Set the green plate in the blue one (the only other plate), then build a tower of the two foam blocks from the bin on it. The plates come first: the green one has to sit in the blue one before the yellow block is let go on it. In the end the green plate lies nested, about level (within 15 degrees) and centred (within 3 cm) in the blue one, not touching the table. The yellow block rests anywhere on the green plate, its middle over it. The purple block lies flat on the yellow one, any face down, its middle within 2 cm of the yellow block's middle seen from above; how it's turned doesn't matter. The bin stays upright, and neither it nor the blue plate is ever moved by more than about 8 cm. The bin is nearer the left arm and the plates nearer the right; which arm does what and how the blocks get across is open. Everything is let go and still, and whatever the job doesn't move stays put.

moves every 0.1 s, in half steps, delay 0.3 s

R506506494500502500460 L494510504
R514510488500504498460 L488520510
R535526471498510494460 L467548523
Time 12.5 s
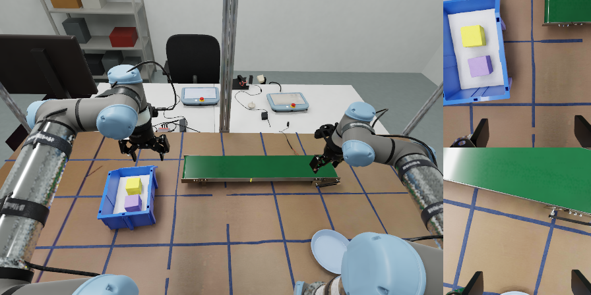C546 R608687392506599510596492526087 L440655376500600501600500504088

R556536454496516492490 L449574536
R586558429495530484460 L426608552500498500500
R609574410491542480462 L408634563500496500500
R630590392491552474475 L396654573
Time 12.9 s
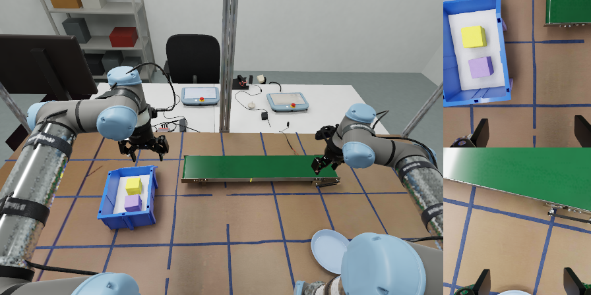C546 R610688391507599509597491525068 L439657377500600501600500504088

R642600381489558472475 L387666578498494500500
R650606373487562470484 L383672580498494500500
R654610369487566468500 L381674580498494500500
R652614367485572463500 L383670578
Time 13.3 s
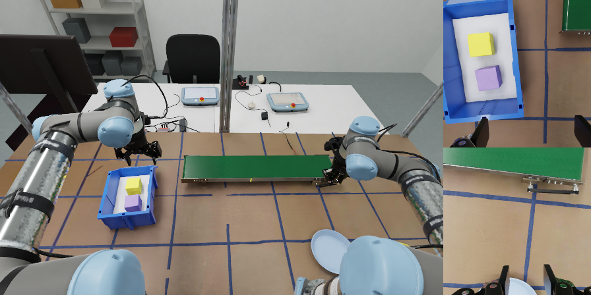C546 R622697381515599504598484510032 L429671385500600501600500506088

R652616367485576461500 L385666576500494500500
R644616373483578461500 L398648567
R638614376483578459500 L410632559
R624608388485574463500 L431600544
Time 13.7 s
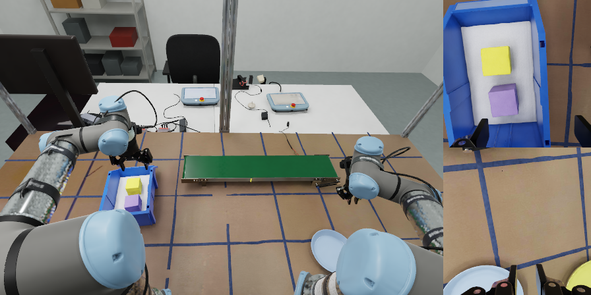C546 R640710366528596493594471485023 L415692395500600500600500508088

R611600400485568465500 L449576532
R593590415489558470500 L467548521
R578580429491550474500 L482530511
R558562446493536482500 L490516506
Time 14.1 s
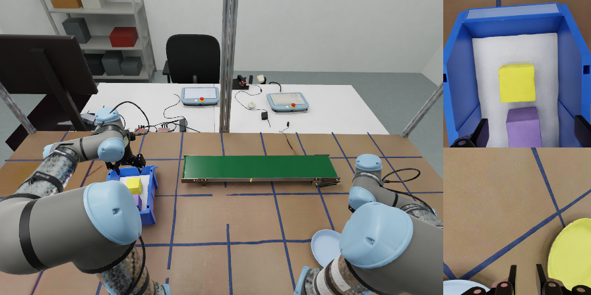C546 R657724351538589475579455459023 L404708402500600500600500510088

R543548461494526488500 L496510504
R527530475496516492500 L498506502
R517518485498508496500
R508510492
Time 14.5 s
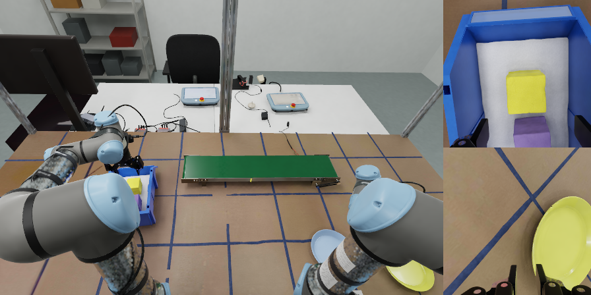C546 R667734343541583463563445446023 L401712404500600500600500510088

R504504496
R502502498
hold
hold
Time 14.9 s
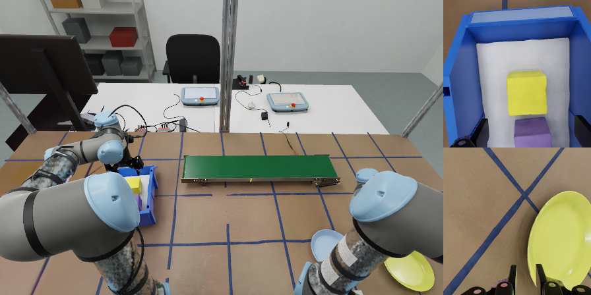C546 R670736340541582460559443443023 L400713404500600500600500510088

R508510494 L500510500
R514520488 L500522502500498500500
R527536479 L500552506500496500500
R535552469 L498580508500494500500
R537556467 L498594508500494500500
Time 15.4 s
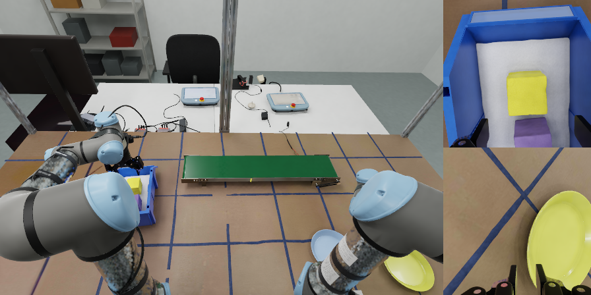C546 R670737340541582460559443443023 L400713404500600500600500510088

R535558467 L500598506
R529548473 L500596504
R523540479 L500594502
R515528484 L500576500
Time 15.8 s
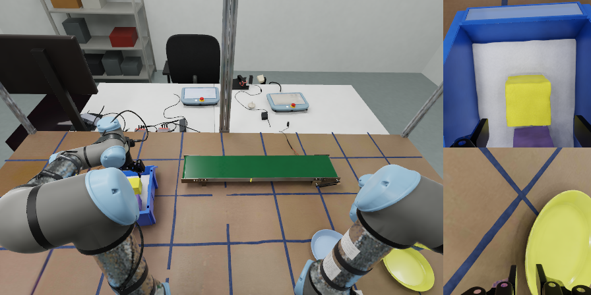C546 R674742337541582460559443443023 L400721405500600500599500512088

R508518490 L500562500
R504512494500500500477 L500540500
R502508498500500500477 L500526500
R502504498500500500477 L500516500500500500460
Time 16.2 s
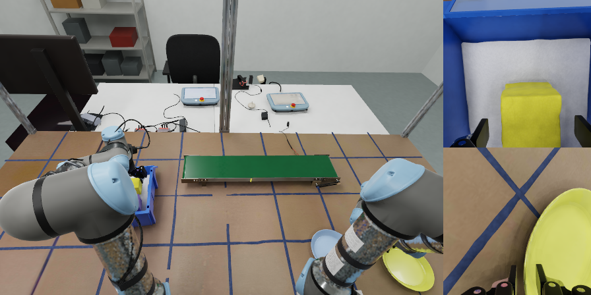C546 R677747334541582460559443443023 L400732405500600500599500512088

L500510500500500500460
R500502500500500500489 L500506500500500500460
R500502500500500500493
R500502500500500500493 L500502500500500500460
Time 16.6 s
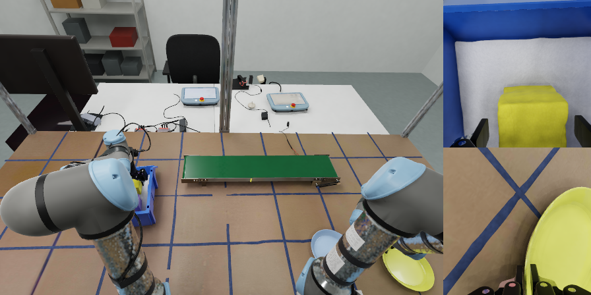C546 R677748333541582460559443443009 L400736405500600500599500513088

R500500500500500500493 L500500500500500500460
L500500500500500500460
L500500500500500500460
R498488500 L500486500500500500460
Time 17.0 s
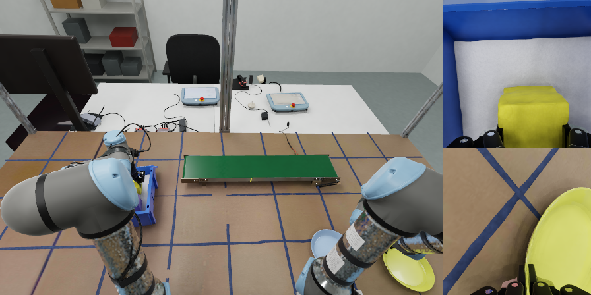C546 R677749333541582460559442443007 L400736405500600500599500513052

R498476500 L500472500
R498440500 L500434500
R500408502 L500394502
R490386506 L500350502
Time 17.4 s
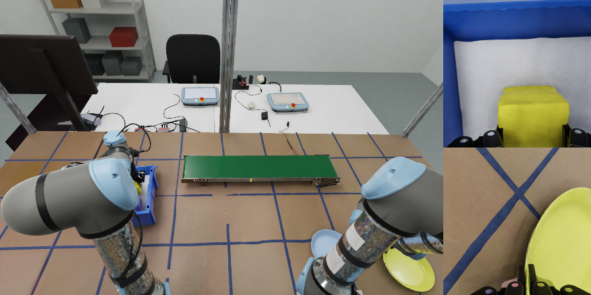C546 R677748333541582460559442443007 L400736405500600500599500513052

R480376507498500498495 L502316502
R437392516 L522314495
R399412525 L542322487
R359442533496500496495 L587358471
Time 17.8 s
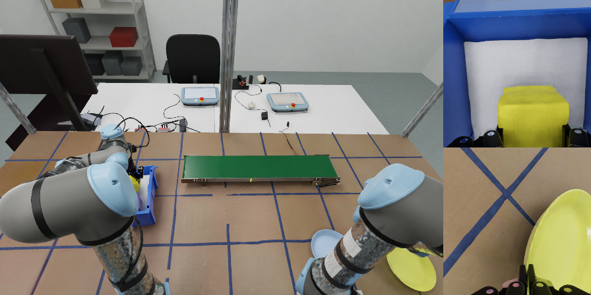C546 R677740333541582460559442443005 L400726405500600500599500513052

R329468540 L623392458
R308486544496500494495 L662436443
R296496545496500494495 L688468434
R290502547496500494495 L705500427
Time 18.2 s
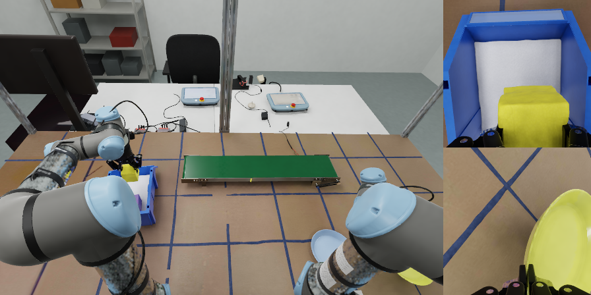C546 R666729336542581459558441444005 L405706404500600500599500513052

R288504547 L711520423
R294506545 L711540423
R300506544496500496495 L711556423
R323506536 L707572425
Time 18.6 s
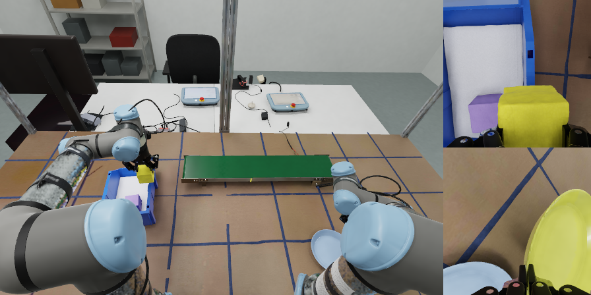C546 R643728341543579458557439445005 L426701397500600500599500513052

R345504531 L705584427
R381502524 L701592427
R409502517 L701598427
R442500512 L694598428
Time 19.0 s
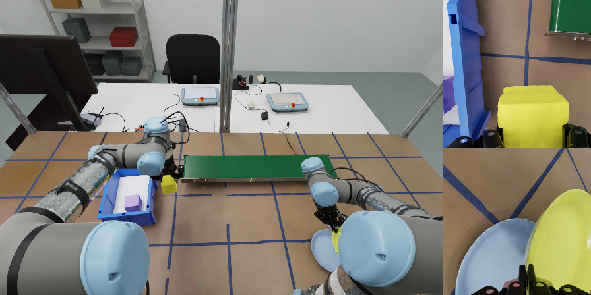C546 R619729347545578456556438445005 L451707388500600500599500513052

R464500507 L690598430
R480498505 L668588437
R490498504 L650578445
R494498502 L613560458
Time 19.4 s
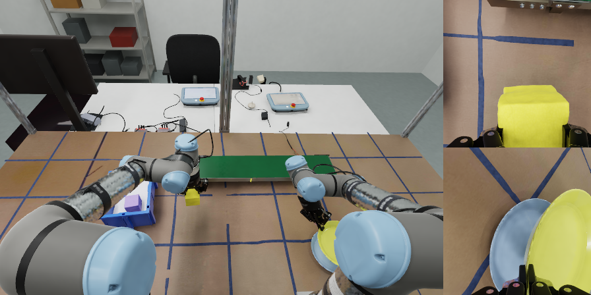C546 R608730349545578456555437446005 L475719380500600500599500513052

L585544467
L555528480
L532514489
L518506495
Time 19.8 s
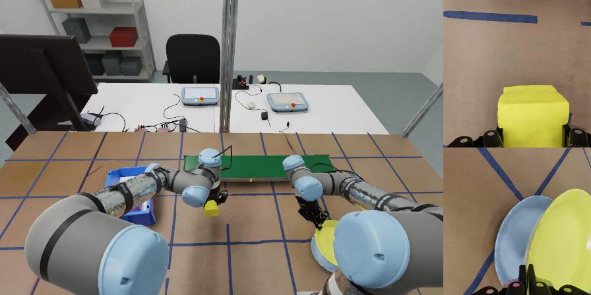C546 R606729350545578456555437446005 L494728373500600500599500513052

L510502498
L506500500
L504498502
hold
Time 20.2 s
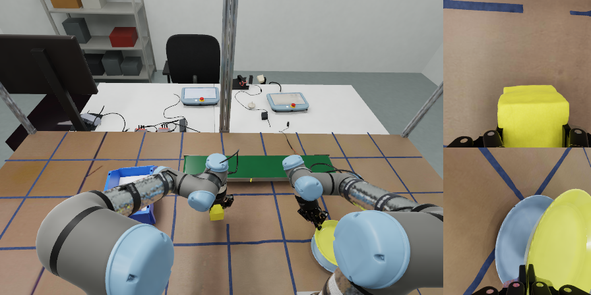C546 R606729350545578456556437446005 L498731371500600500599500513052

hold
hold
hold
hold
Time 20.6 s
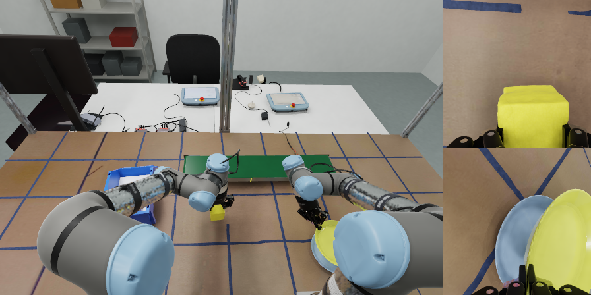C546 R606729350545578456556437446005 L499731371500600500599500513052

hold
R500510498 L508508494
R502520496 L518516491
R502540494 L531534485
R502558490 L539552483
R502564492 L535564485
R502566494 L526574487
R500556496 L516566491
R500548498 L508558492
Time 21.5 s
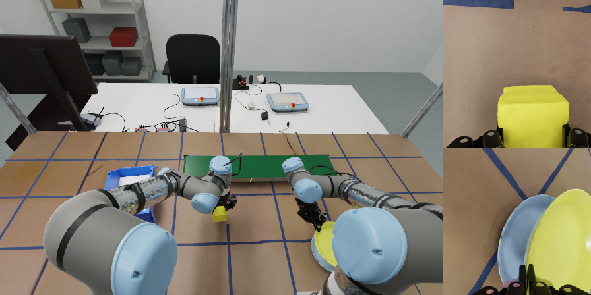C546 R606733349545578456556437446005 L502734370500600500599500513052

R500534498 L504542494
R500522498 L502528496
R500512498500498500514 L500518498498500500536
R502506498500498500511 L500512498498500500536
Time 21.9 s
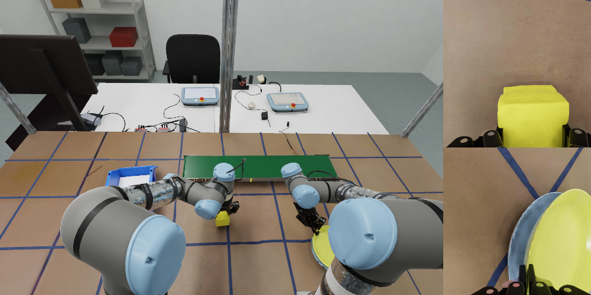C546 R606740348545578456556437446005 L505742369500600500599500513052

R502504498500498500511 L500508498498500500536
R500502498498500500511 L500504500500500500536
L498502500500500500531
L498502500500500500515
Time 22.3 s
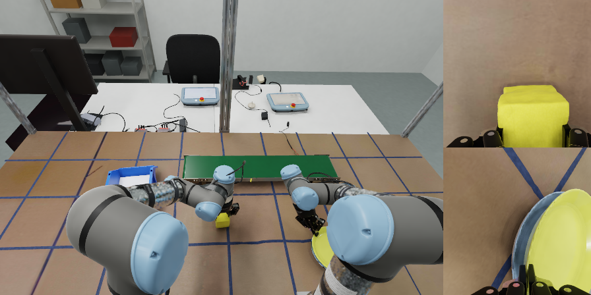C546 R606742348545578457556437446009 L505744368500600500599500513054

hold
hold
hold
R496490506 L500488498
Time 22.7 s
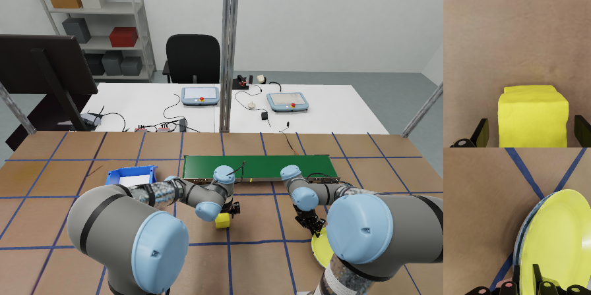C546 R606742348545577456556437446016 L505745368500600500599500513088

R492482510 L500474500
R483466517 L500436500
R475454523 L502398502
R457424541504494504500 L498370504
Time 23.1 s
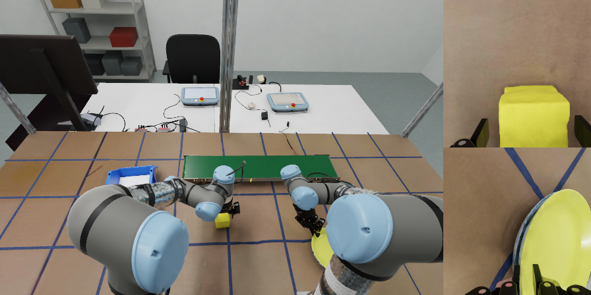C546 R606742348545577456556437446016 L505745368500600500599500512088

R442400556506488510500 L494352504500498500500
R416390567507476518540 L458354507
R394386573509464526540 L424362512500496500500
R354410565513454534540 L375386518
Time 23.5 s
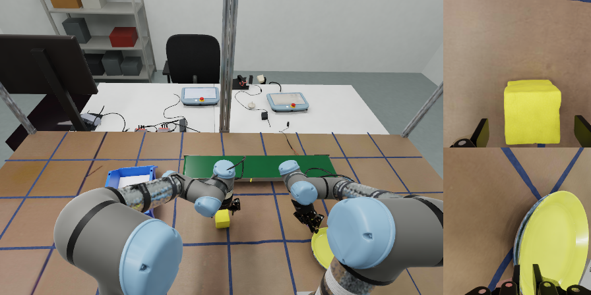C546 R603737351545578456556437446016 L505735368500600499599500512088

R318436556515446541540 L337408523502494500500
R288468543516440547540 L309428526
R271494535516438549540 L291444525502494500500
R261510528518434551532 L281458525
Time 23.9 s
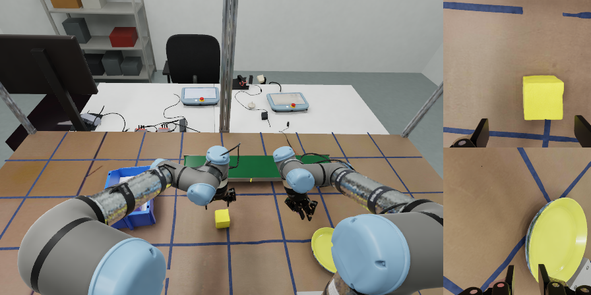C546 R591724359542583464568445452035 L497719370500600499599500514088

R255520524518434551532 L277468525500494500500
R253526520518434551522 L275482525
R251528518516434551509 L275492527500494500500
R255530516516438547500 L275504527
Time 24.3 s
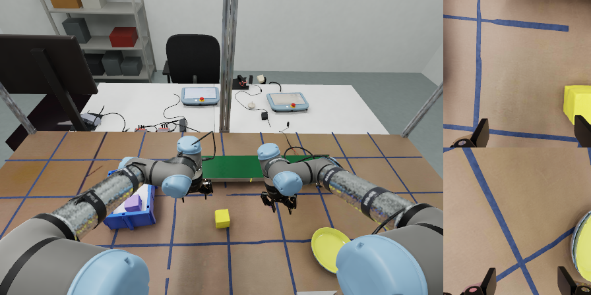C546 R565722364532593480588463469072 L472712373500600500599500516088

R259528516515442543500 L275512527500494500500
R285526513513452536500 L279518525
R308522512511462528500 L285524525
R352518507507472520500 L309524522
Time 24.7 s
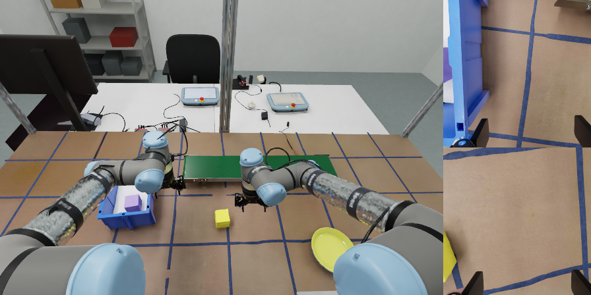C546 R536726367515599493598484492087 L445711377500600499598500518088

R388514506506482514500 L333524519500496502500
R428508504504488510500 L371518514
R458506503502494506500 L406514511
R478502501 L440506508
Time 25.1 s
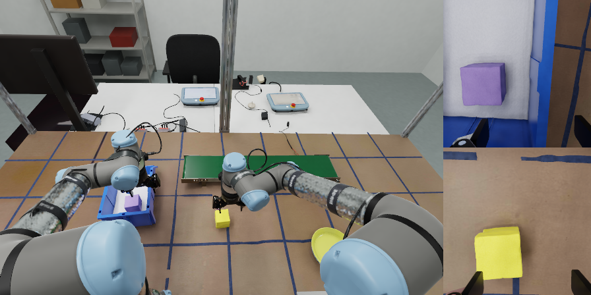C546 R512729368503600499600497509087 L420714380500600500598500520088

R488502500 L464502507
R494500500 L480500503
L490498504
L494498502
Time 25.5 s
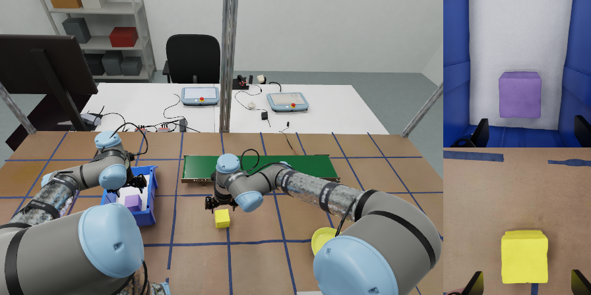C546 R506729369500600500599500512087 L407716381500600499598500521088

L498498502
hold
hold
hold
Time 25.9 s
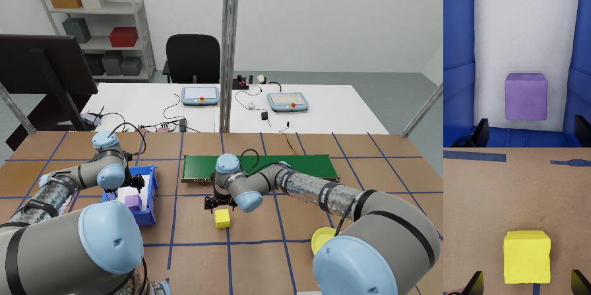C546 R505729369500600500599500512087 L405716381500600499598501521088

R502514500 L500508502
R504526498 L500518502
R504548498 L498544502500502498500
R506568498 L496566500500504498500
R504580498 L498580500
R504588500 L498586498
R504576500 L500588498
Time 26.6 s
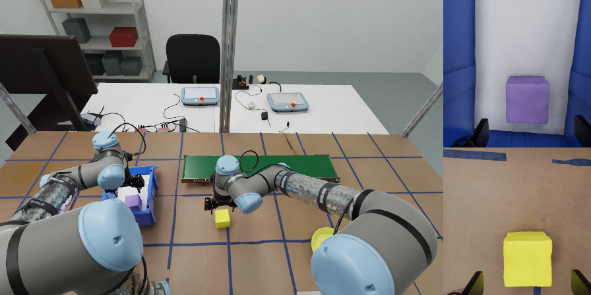C546 R505732369500600500599500512087 L405718382499600500598501521088

R504562500 L500586498
R504542500 L502570496
R504528500 L502556496
R504518500500502498460 L502538496
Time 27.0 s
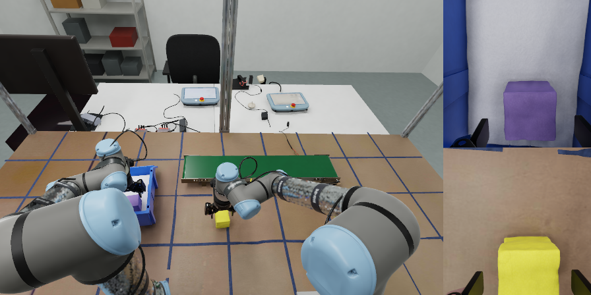C546 R505741369500600500599500513087 L404727382500600500598500520088

R502512500500502500460 L502526496
R502508500500502500460 L502516496500500500460
R502504498 L502512496500500500460
R502502498500502500460 L502508496500500500460
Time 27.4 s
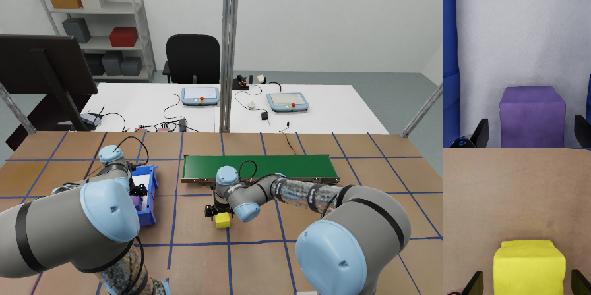C546 R505745369500600500599500512087 L404734382500600500598500520088

R502502498500500500460 L502506496
R502502500500500500460 L502504498498500500460
R502500500500500500460 L502504498498500500460
R502500500500500500460 L502504498498500500460
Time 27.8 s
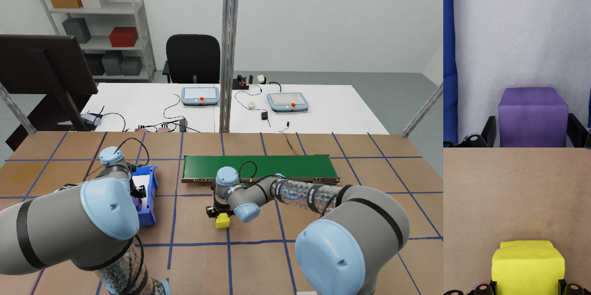C546 R505746369500600500599500512052 L404736382500600500598500520067

L502502498498500500460
L500500500500500500460
hold
R498486500 L500484500
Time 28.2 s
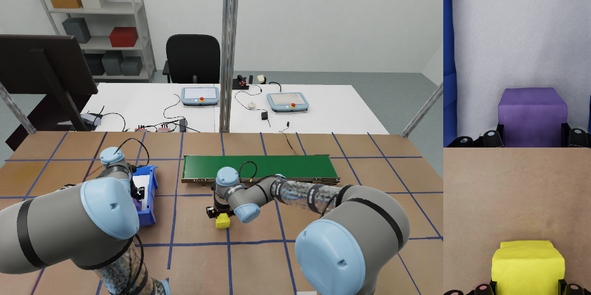C546 R506746368500600500599500512052 L405736382500600500598500520052

R498472500 L500470500
R500432500 L500428500
R502396500 L498390502
R522374495500502500490 L500346502
R544364487 L504314502
R593384473500512500490 L528314497
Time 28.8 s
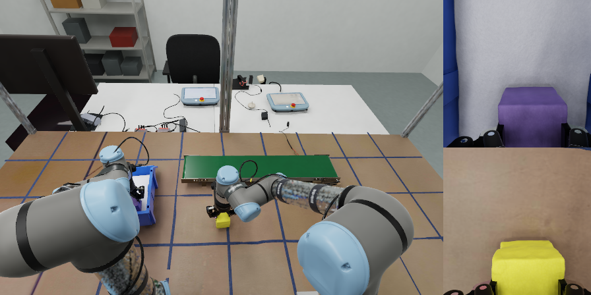C546 R506743368500600500599500512052 L405733382500600499598500520052

R631408460500518500490 L552324494
R672444448500528500490 L603366485
R696470438500534500490 L645402479
R710488435500538500490 L683446474
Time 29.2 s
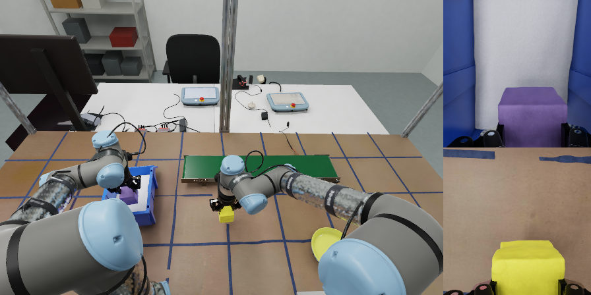C546 R511728367500600500599500510052 L406714382500600499598500520052

R718498431500542500490 L707478471
R720502429500546500490 L719510469
R722506429500548500490 L725534467
R722506429498550500490 L725560465
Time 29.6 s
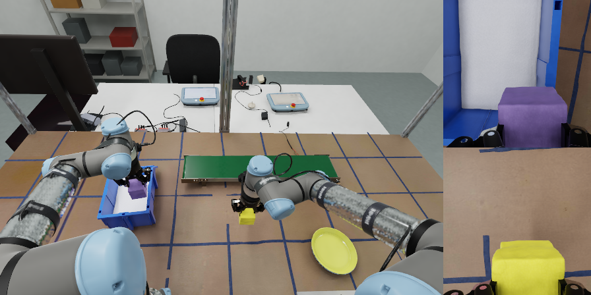C546 R534723361500600500600500497052 L421701380500600499598500520052

R722508429498550500490 L723578465
R722508427498548500490 L717596467
R722508427500546500490 L713608467
R716508429500542500490 L707612469
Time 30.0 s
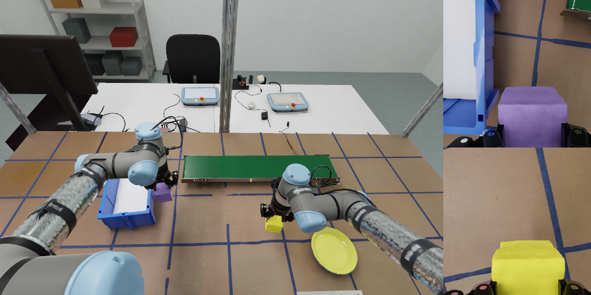C546 R561723353500600500597500477052 L448704377500600500598500520052

R712506431500540500490 L701616469
R688506438500532500490 L679604472
R666506443500526500490 L659594475
R626504456500518500490 L623570482
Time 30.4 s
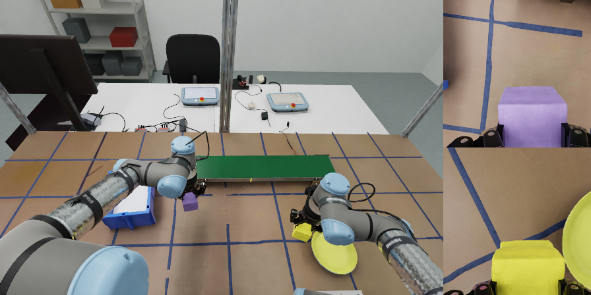C546 R588723345500600500591500459052 L474716373500600500598500520052

R593504467500514500490 L592554487
R559502478500508500490 L558534492
R534502487 L534520495
R518500493 L518510499
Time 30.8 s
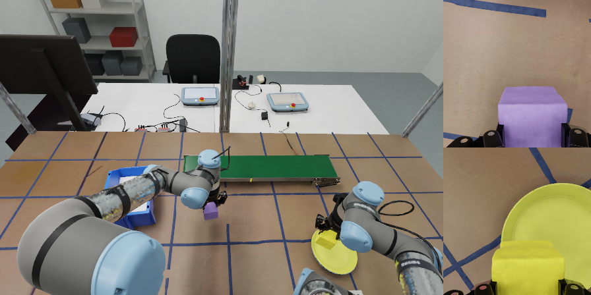C546 R609724338500600500586500449052 L493727370499600499598501520052

R508500496 L510504500
L504500502
hold
hold
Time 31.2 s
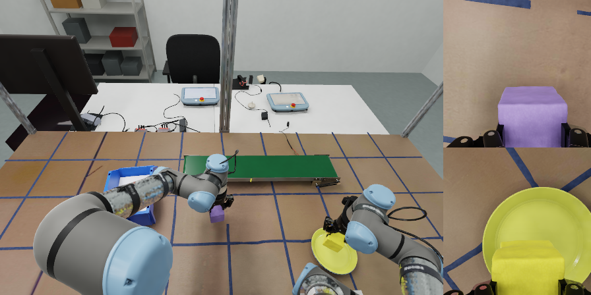C546 R614724336500600500584500446052 L499731369499600500598501520052

L496498500
L496498500
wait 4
R506508498 L510508496
R512516496 L522516497
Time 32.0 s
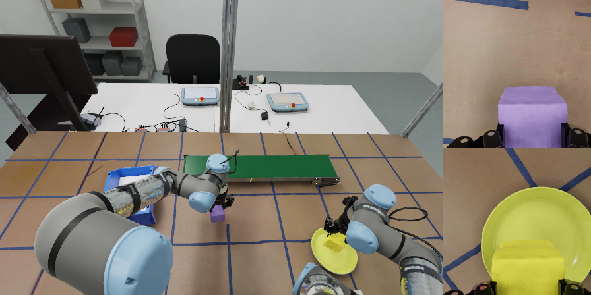C546 R615724336500600500584500446052 L499731370500600500598500520052

R524538493 L534534495
R534556489 L544552495
R534566489 L538562497
R532572489 L530572497
R524572493 L520564499
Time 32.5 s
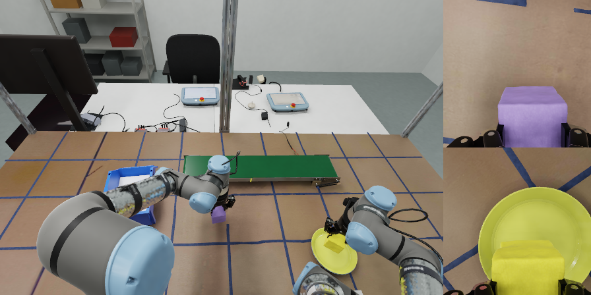C546 R616726336500600500584500446052 L500732369500600500598500520052

R516570495 L512558498
R510560496 L506542498
R504548498 L504530498
R502532498 L504520498500500500536
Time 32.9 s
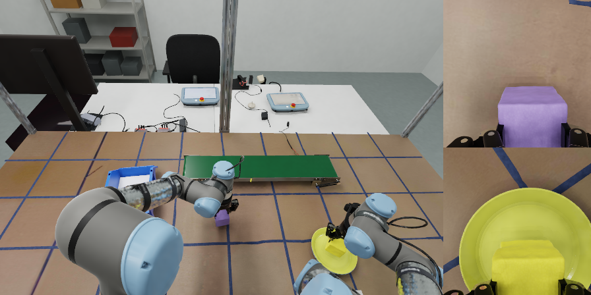C546 R620734334500600500584500446052 L504739369500600500598500520052

R502520498 L502514498500500500536
R502512500500500500535 L502510500500500500536
R502508500500500500535 L502508500500500500536
R502506500500500500535 L502506500500500500531
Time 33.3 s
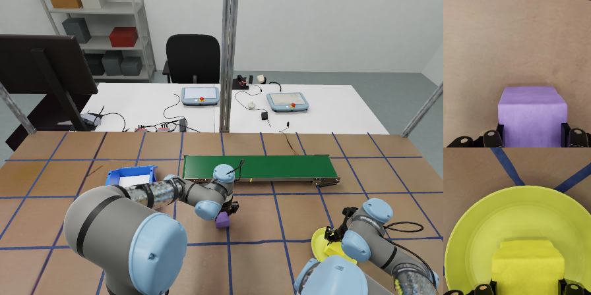C546 R620740334500600500584500446052 L505743369500600500598500520052

R502504500500500500535 L502504500500500500516
R500502500500500500531 L502504500
R500502500500500500517
hold
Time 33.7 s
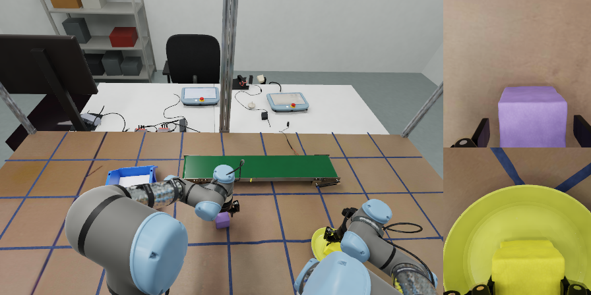C546 R620742334500600500584500446063 L505744369500600500598500520087

hold
hold
hold
R500486500 L500484500
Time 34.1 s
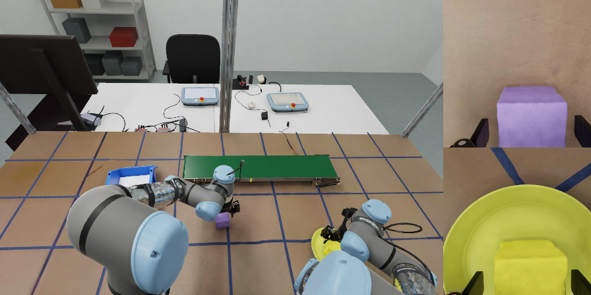C546 R620742334500600500584500446087 L505744369500600500598500520088

R500472500 L500472500
R500432500 L500432500
R502394502500496500500 L500394502
R496370502500490500500 L494364502
R490356504500486500500 L486346502
R454374512500480500500 L446348504
R419394523500474500500 L408354509
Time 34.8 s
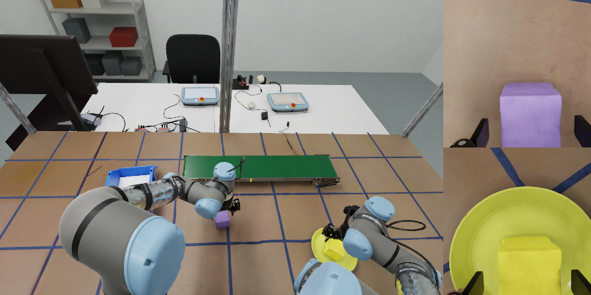C546 R620735334500600500585500447087 L505738369500600500598500520088

R369434538500470500500 L360374511
R330466548500466500500 L323392514
R304492558500462500500 L299408515
R286510561500460500500 L285420515
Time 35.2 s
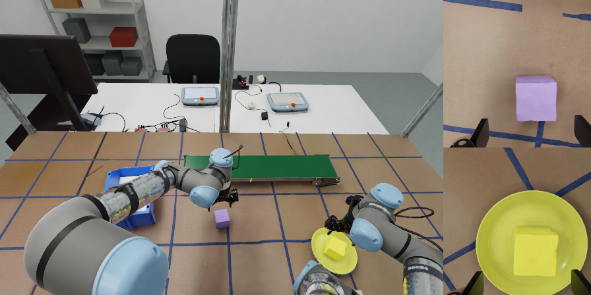C546 R616720336500600500588500453087 L500721369500600500598500520088

R278520563500458500500 L277426515
R274524565500456500500 L275428515
R272528565500454500500 L279432513
R270528565500454498500 L283434513
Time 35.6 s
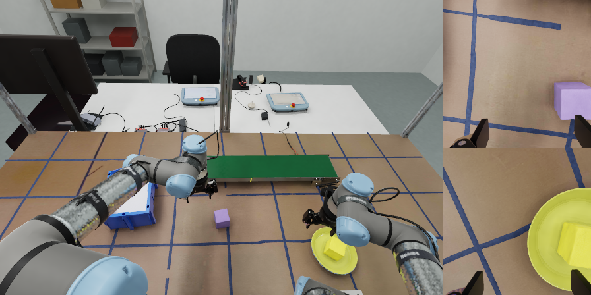C546 R594718342500600500594500467087 L477709372500600500598500520088

R268530564500454498500 L306442510
R268530564500456498500 L328448508
R268530566500458500500 L368458508
R268530566502460500500 L400466507
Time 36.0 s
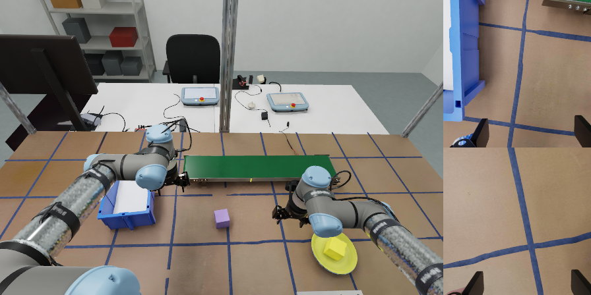C546 R567721351500600499599500485087 L451701374500600500598500520088

R272530565502462500500 L436478504
R278530563502466500500 L462486501
R300526556500472500500 L480490501
R322524550500478500500 L490494500
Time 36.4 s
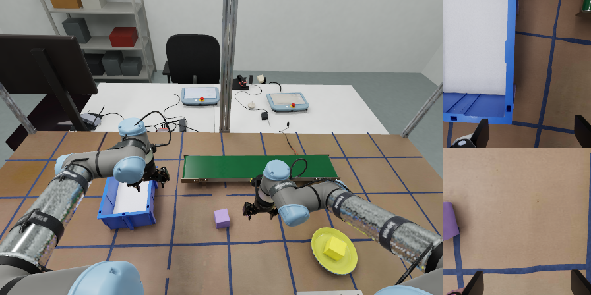C546 R540725359500600499600500503087 L433696375500600500598500520088

R363518538500484500500 L494494500
R397514527500488500500 L496496500
R435508518500492500500 L498496500
R462504511
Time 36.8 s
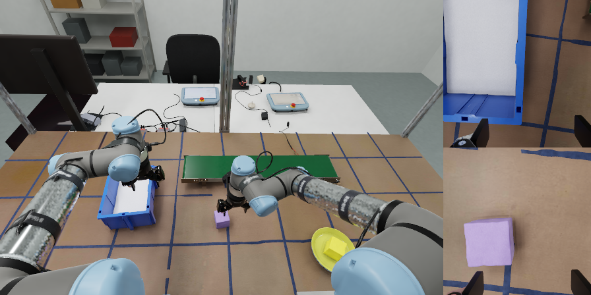C546 R516728366500600500599500516087 L430695375500600500598500520088

R480502505
R490500502
R496498502
R498498500
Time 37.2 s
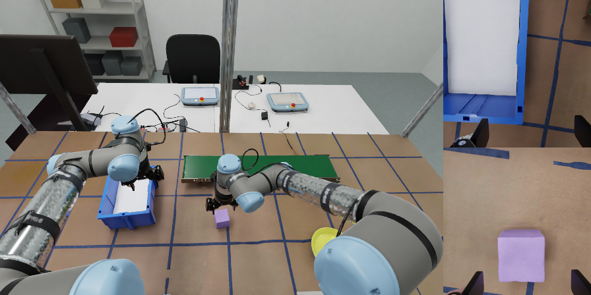C546 R506730369500600500598500520087 L430694375500600500598500520088

hold
hold
R502512500500502500500
R502524498
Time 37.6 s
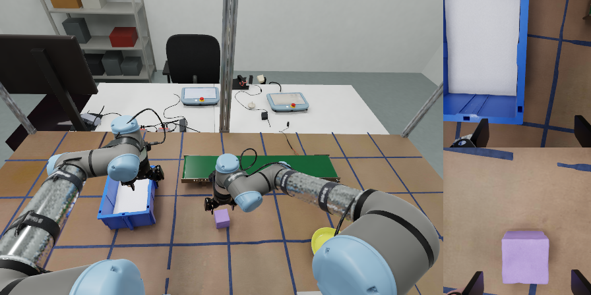C546 R505730369500600500598500520087 L430694375500600500598500520088

R500548498500504500500
R502568498
R500580498
R502588498
R502576498
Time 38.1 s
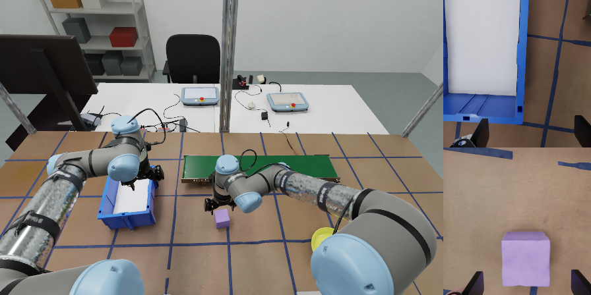C546 R505732369500600500598500519087 L430694375500600500598500520088

R502562498
R502542498
R502528498
R502518498500502500460
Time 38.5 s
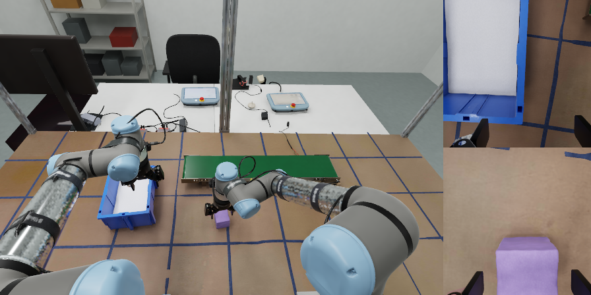C546 R505741369500600500598500519087 L430694375500600500598500520088

R502512498500502500460
R502508498500502500460
R502504498
R500504500500500500460
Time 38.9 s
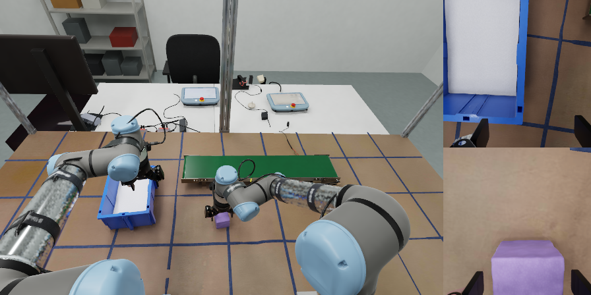C546 R505745369500600500598500518087 L430694375500600500598500520088

R500502500500500500460
R500502500500500500460
R500500500500500500460
R500500500500500500460
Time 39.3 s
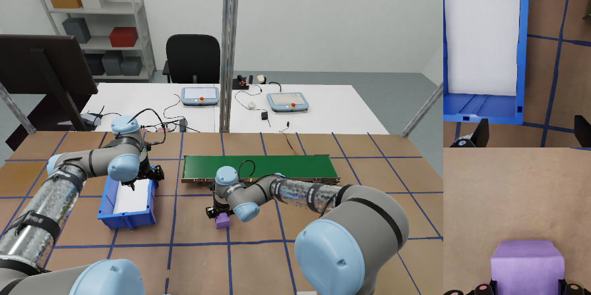C546 R505746368500600500598500518052 L430694375500600500598500520088

R500486500
R500474500
R500434500
R500398502
R510364498
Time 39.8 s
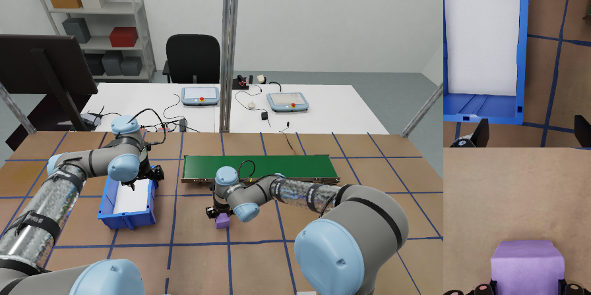C546 R505746368500600500598500518052 L430694375500600500598500520088

R522340495
R559350482500506500490
R593364471500514500490
R635402456502524500490
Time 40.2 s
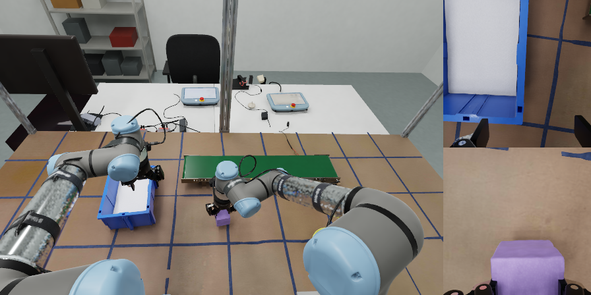C546 R505736368500600499598500518052 L430694375500600500598500520088

R670434444500532500490
R694460434500540500490
R708478429500546500490
R715486425500552500490
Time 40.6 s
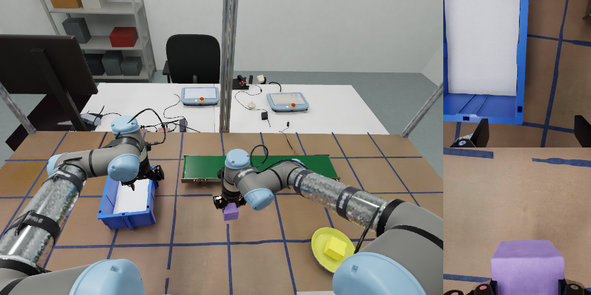C546 R515720365500600500599500513052 L430694375500600500598500520088

R717492425500554500490
R717494423500556500490
R717494423500558500490
R717496423500556500490
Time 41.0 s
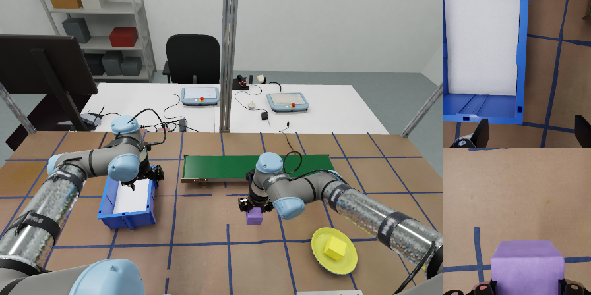C546 R540716357500600500600500495052 L430694375500600500598500520088

R717496423500556500490
R711496425500550500490
R705496427500546500490
R680496434500538500490
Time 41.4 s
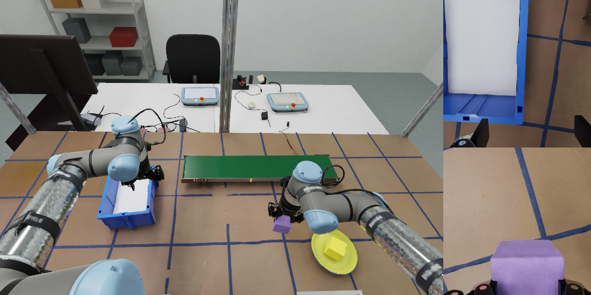C546 R567715349500600500596500471052 L430694375500600500598500520088

R658496441500530500490
R620498454500522500490
R589498465500514500490
R557498478502510500490
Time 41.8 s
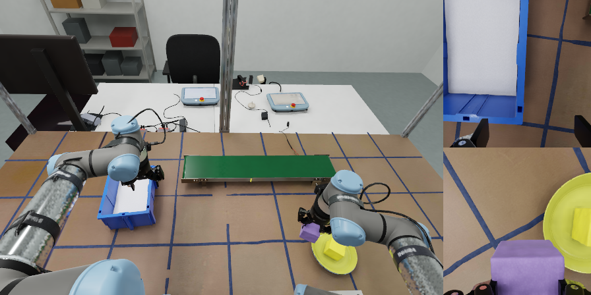C546 R591715340500600500588499453052 L430694375500600500598500520088

R532500487
R516500493
R508500496
R504500498
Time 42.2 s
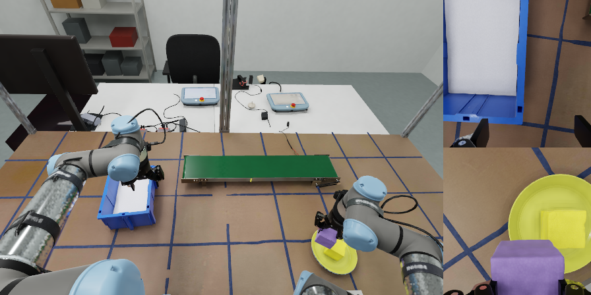C546 R603714336500600500585499447052 L430694375500600500598500520088

hold
hold
hold
R510500498
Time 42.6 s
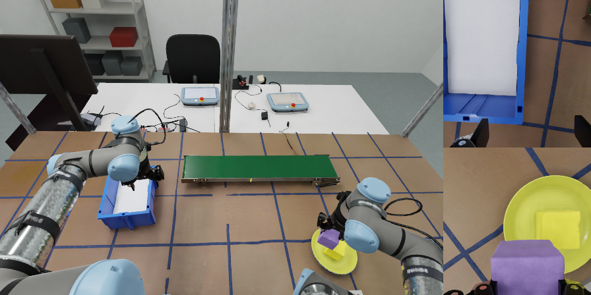C546 R605714335500600500584500446052 L430694375500600500598500520088

R522502499
R554508496498498500490
R580514495
R588528495
R586538495
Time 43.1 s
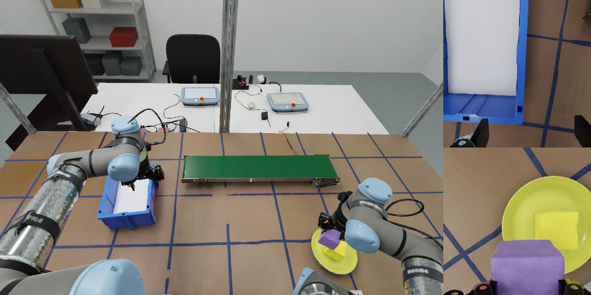C546 R606715335500600500584500446052 L430694375500600500598500520088

R566552496
R546560498
R526556497
R514550498
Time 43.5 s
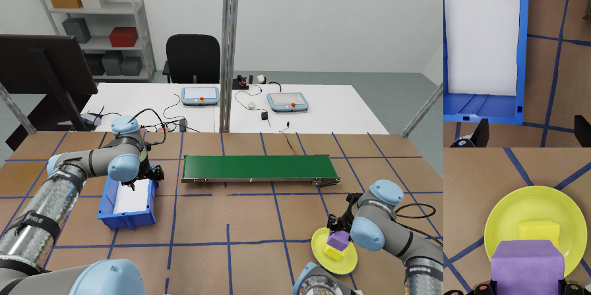C546 R616717334500600500584500446052 L430694375500600500598500520088

R508534498
R504524500
R502514500500498500535
R502510500500498500535
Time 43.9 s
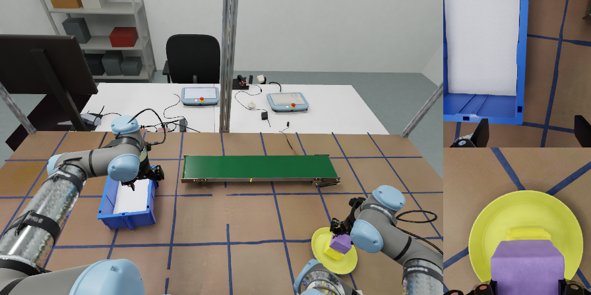C546 R620724334500600500584500446052 L430694375500600500598500520088

R502506500500498500535
R500504500500500500535
R500502502500500500531
R500500502500500500517
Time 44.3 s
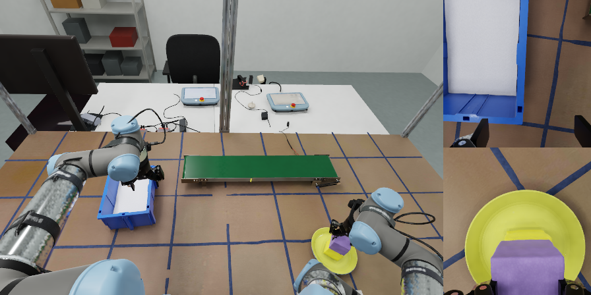C546 R620726334500600500585500447054 L430694375500600500598500520088

hold
hold
hold
R500490500
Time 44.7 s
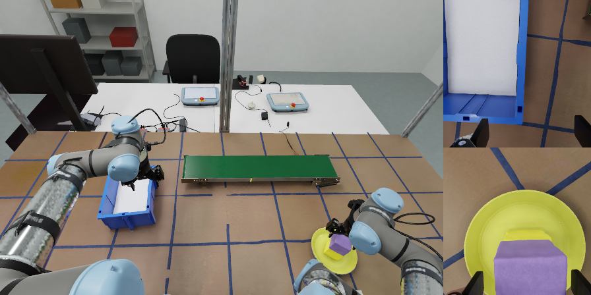C546 R620726334500600500585500447087 L430694375500600500598500520088

R500480500
R500452500
R500428500
R500402500
R500382500
R500382498
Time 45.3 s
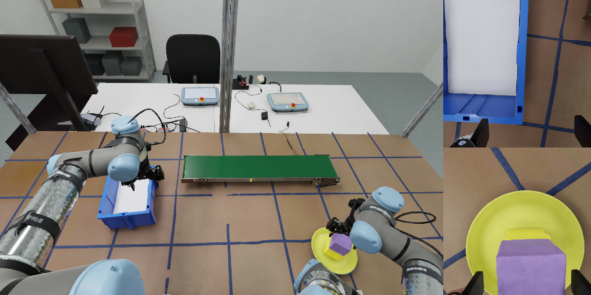C546 R620724334500600500585500447087 L430694375500600500598500520088

R500388498
R500412498
R500432498
R500456498
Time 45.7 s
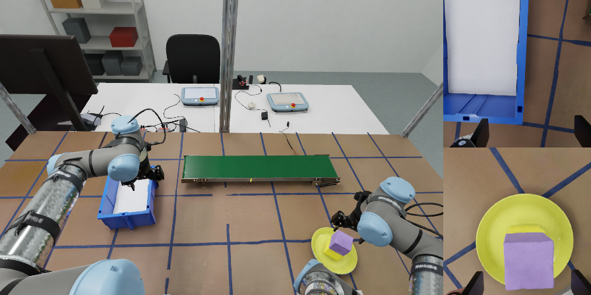C546 R620712334500600500585500447087 L430694375500600500598500520088

R500474498
R500486498
R500494498
hold
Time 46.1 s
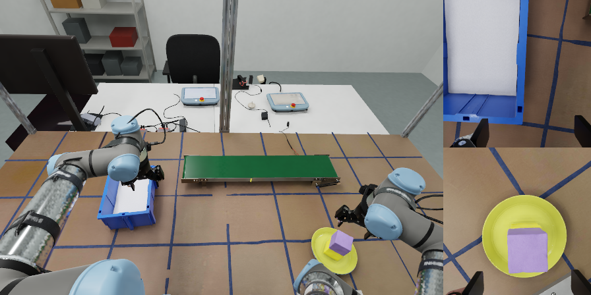C546 R620703334500600500585500447087 L430694375500600500598500520088

hold
hold
hold
hold
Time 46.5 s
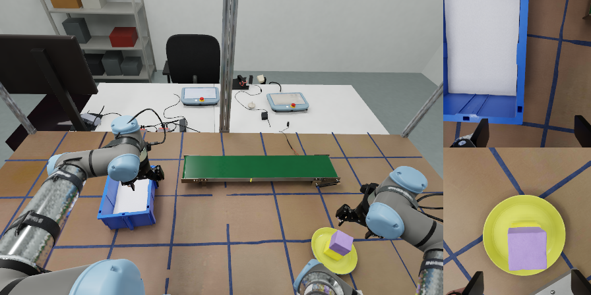C546 R620701334500600500585500447087 L430694375500600500598500520088

hold
hold
hold
hold
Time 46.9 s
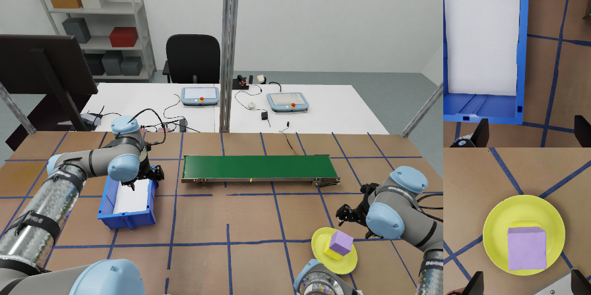C546 R620701334500600500585500447087 L430694375500600500598500520088

hold
hold
hold
hold
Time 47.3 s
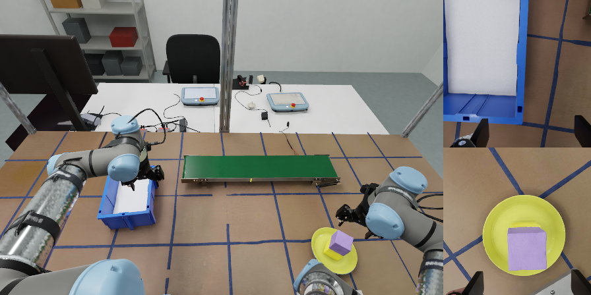C546 R620702334500600500585500447087 L430694375500600500598500520088

hold
hold
hold
hold
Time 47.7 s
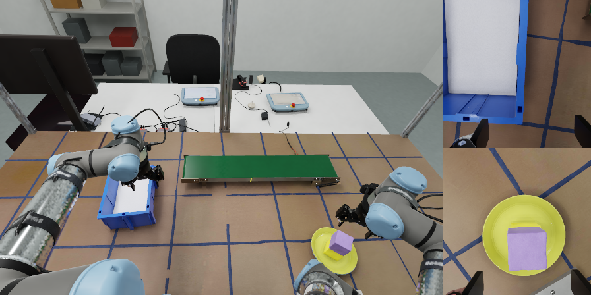C546 R620702334500600500585500447087 L430694375500600500598500520088

done
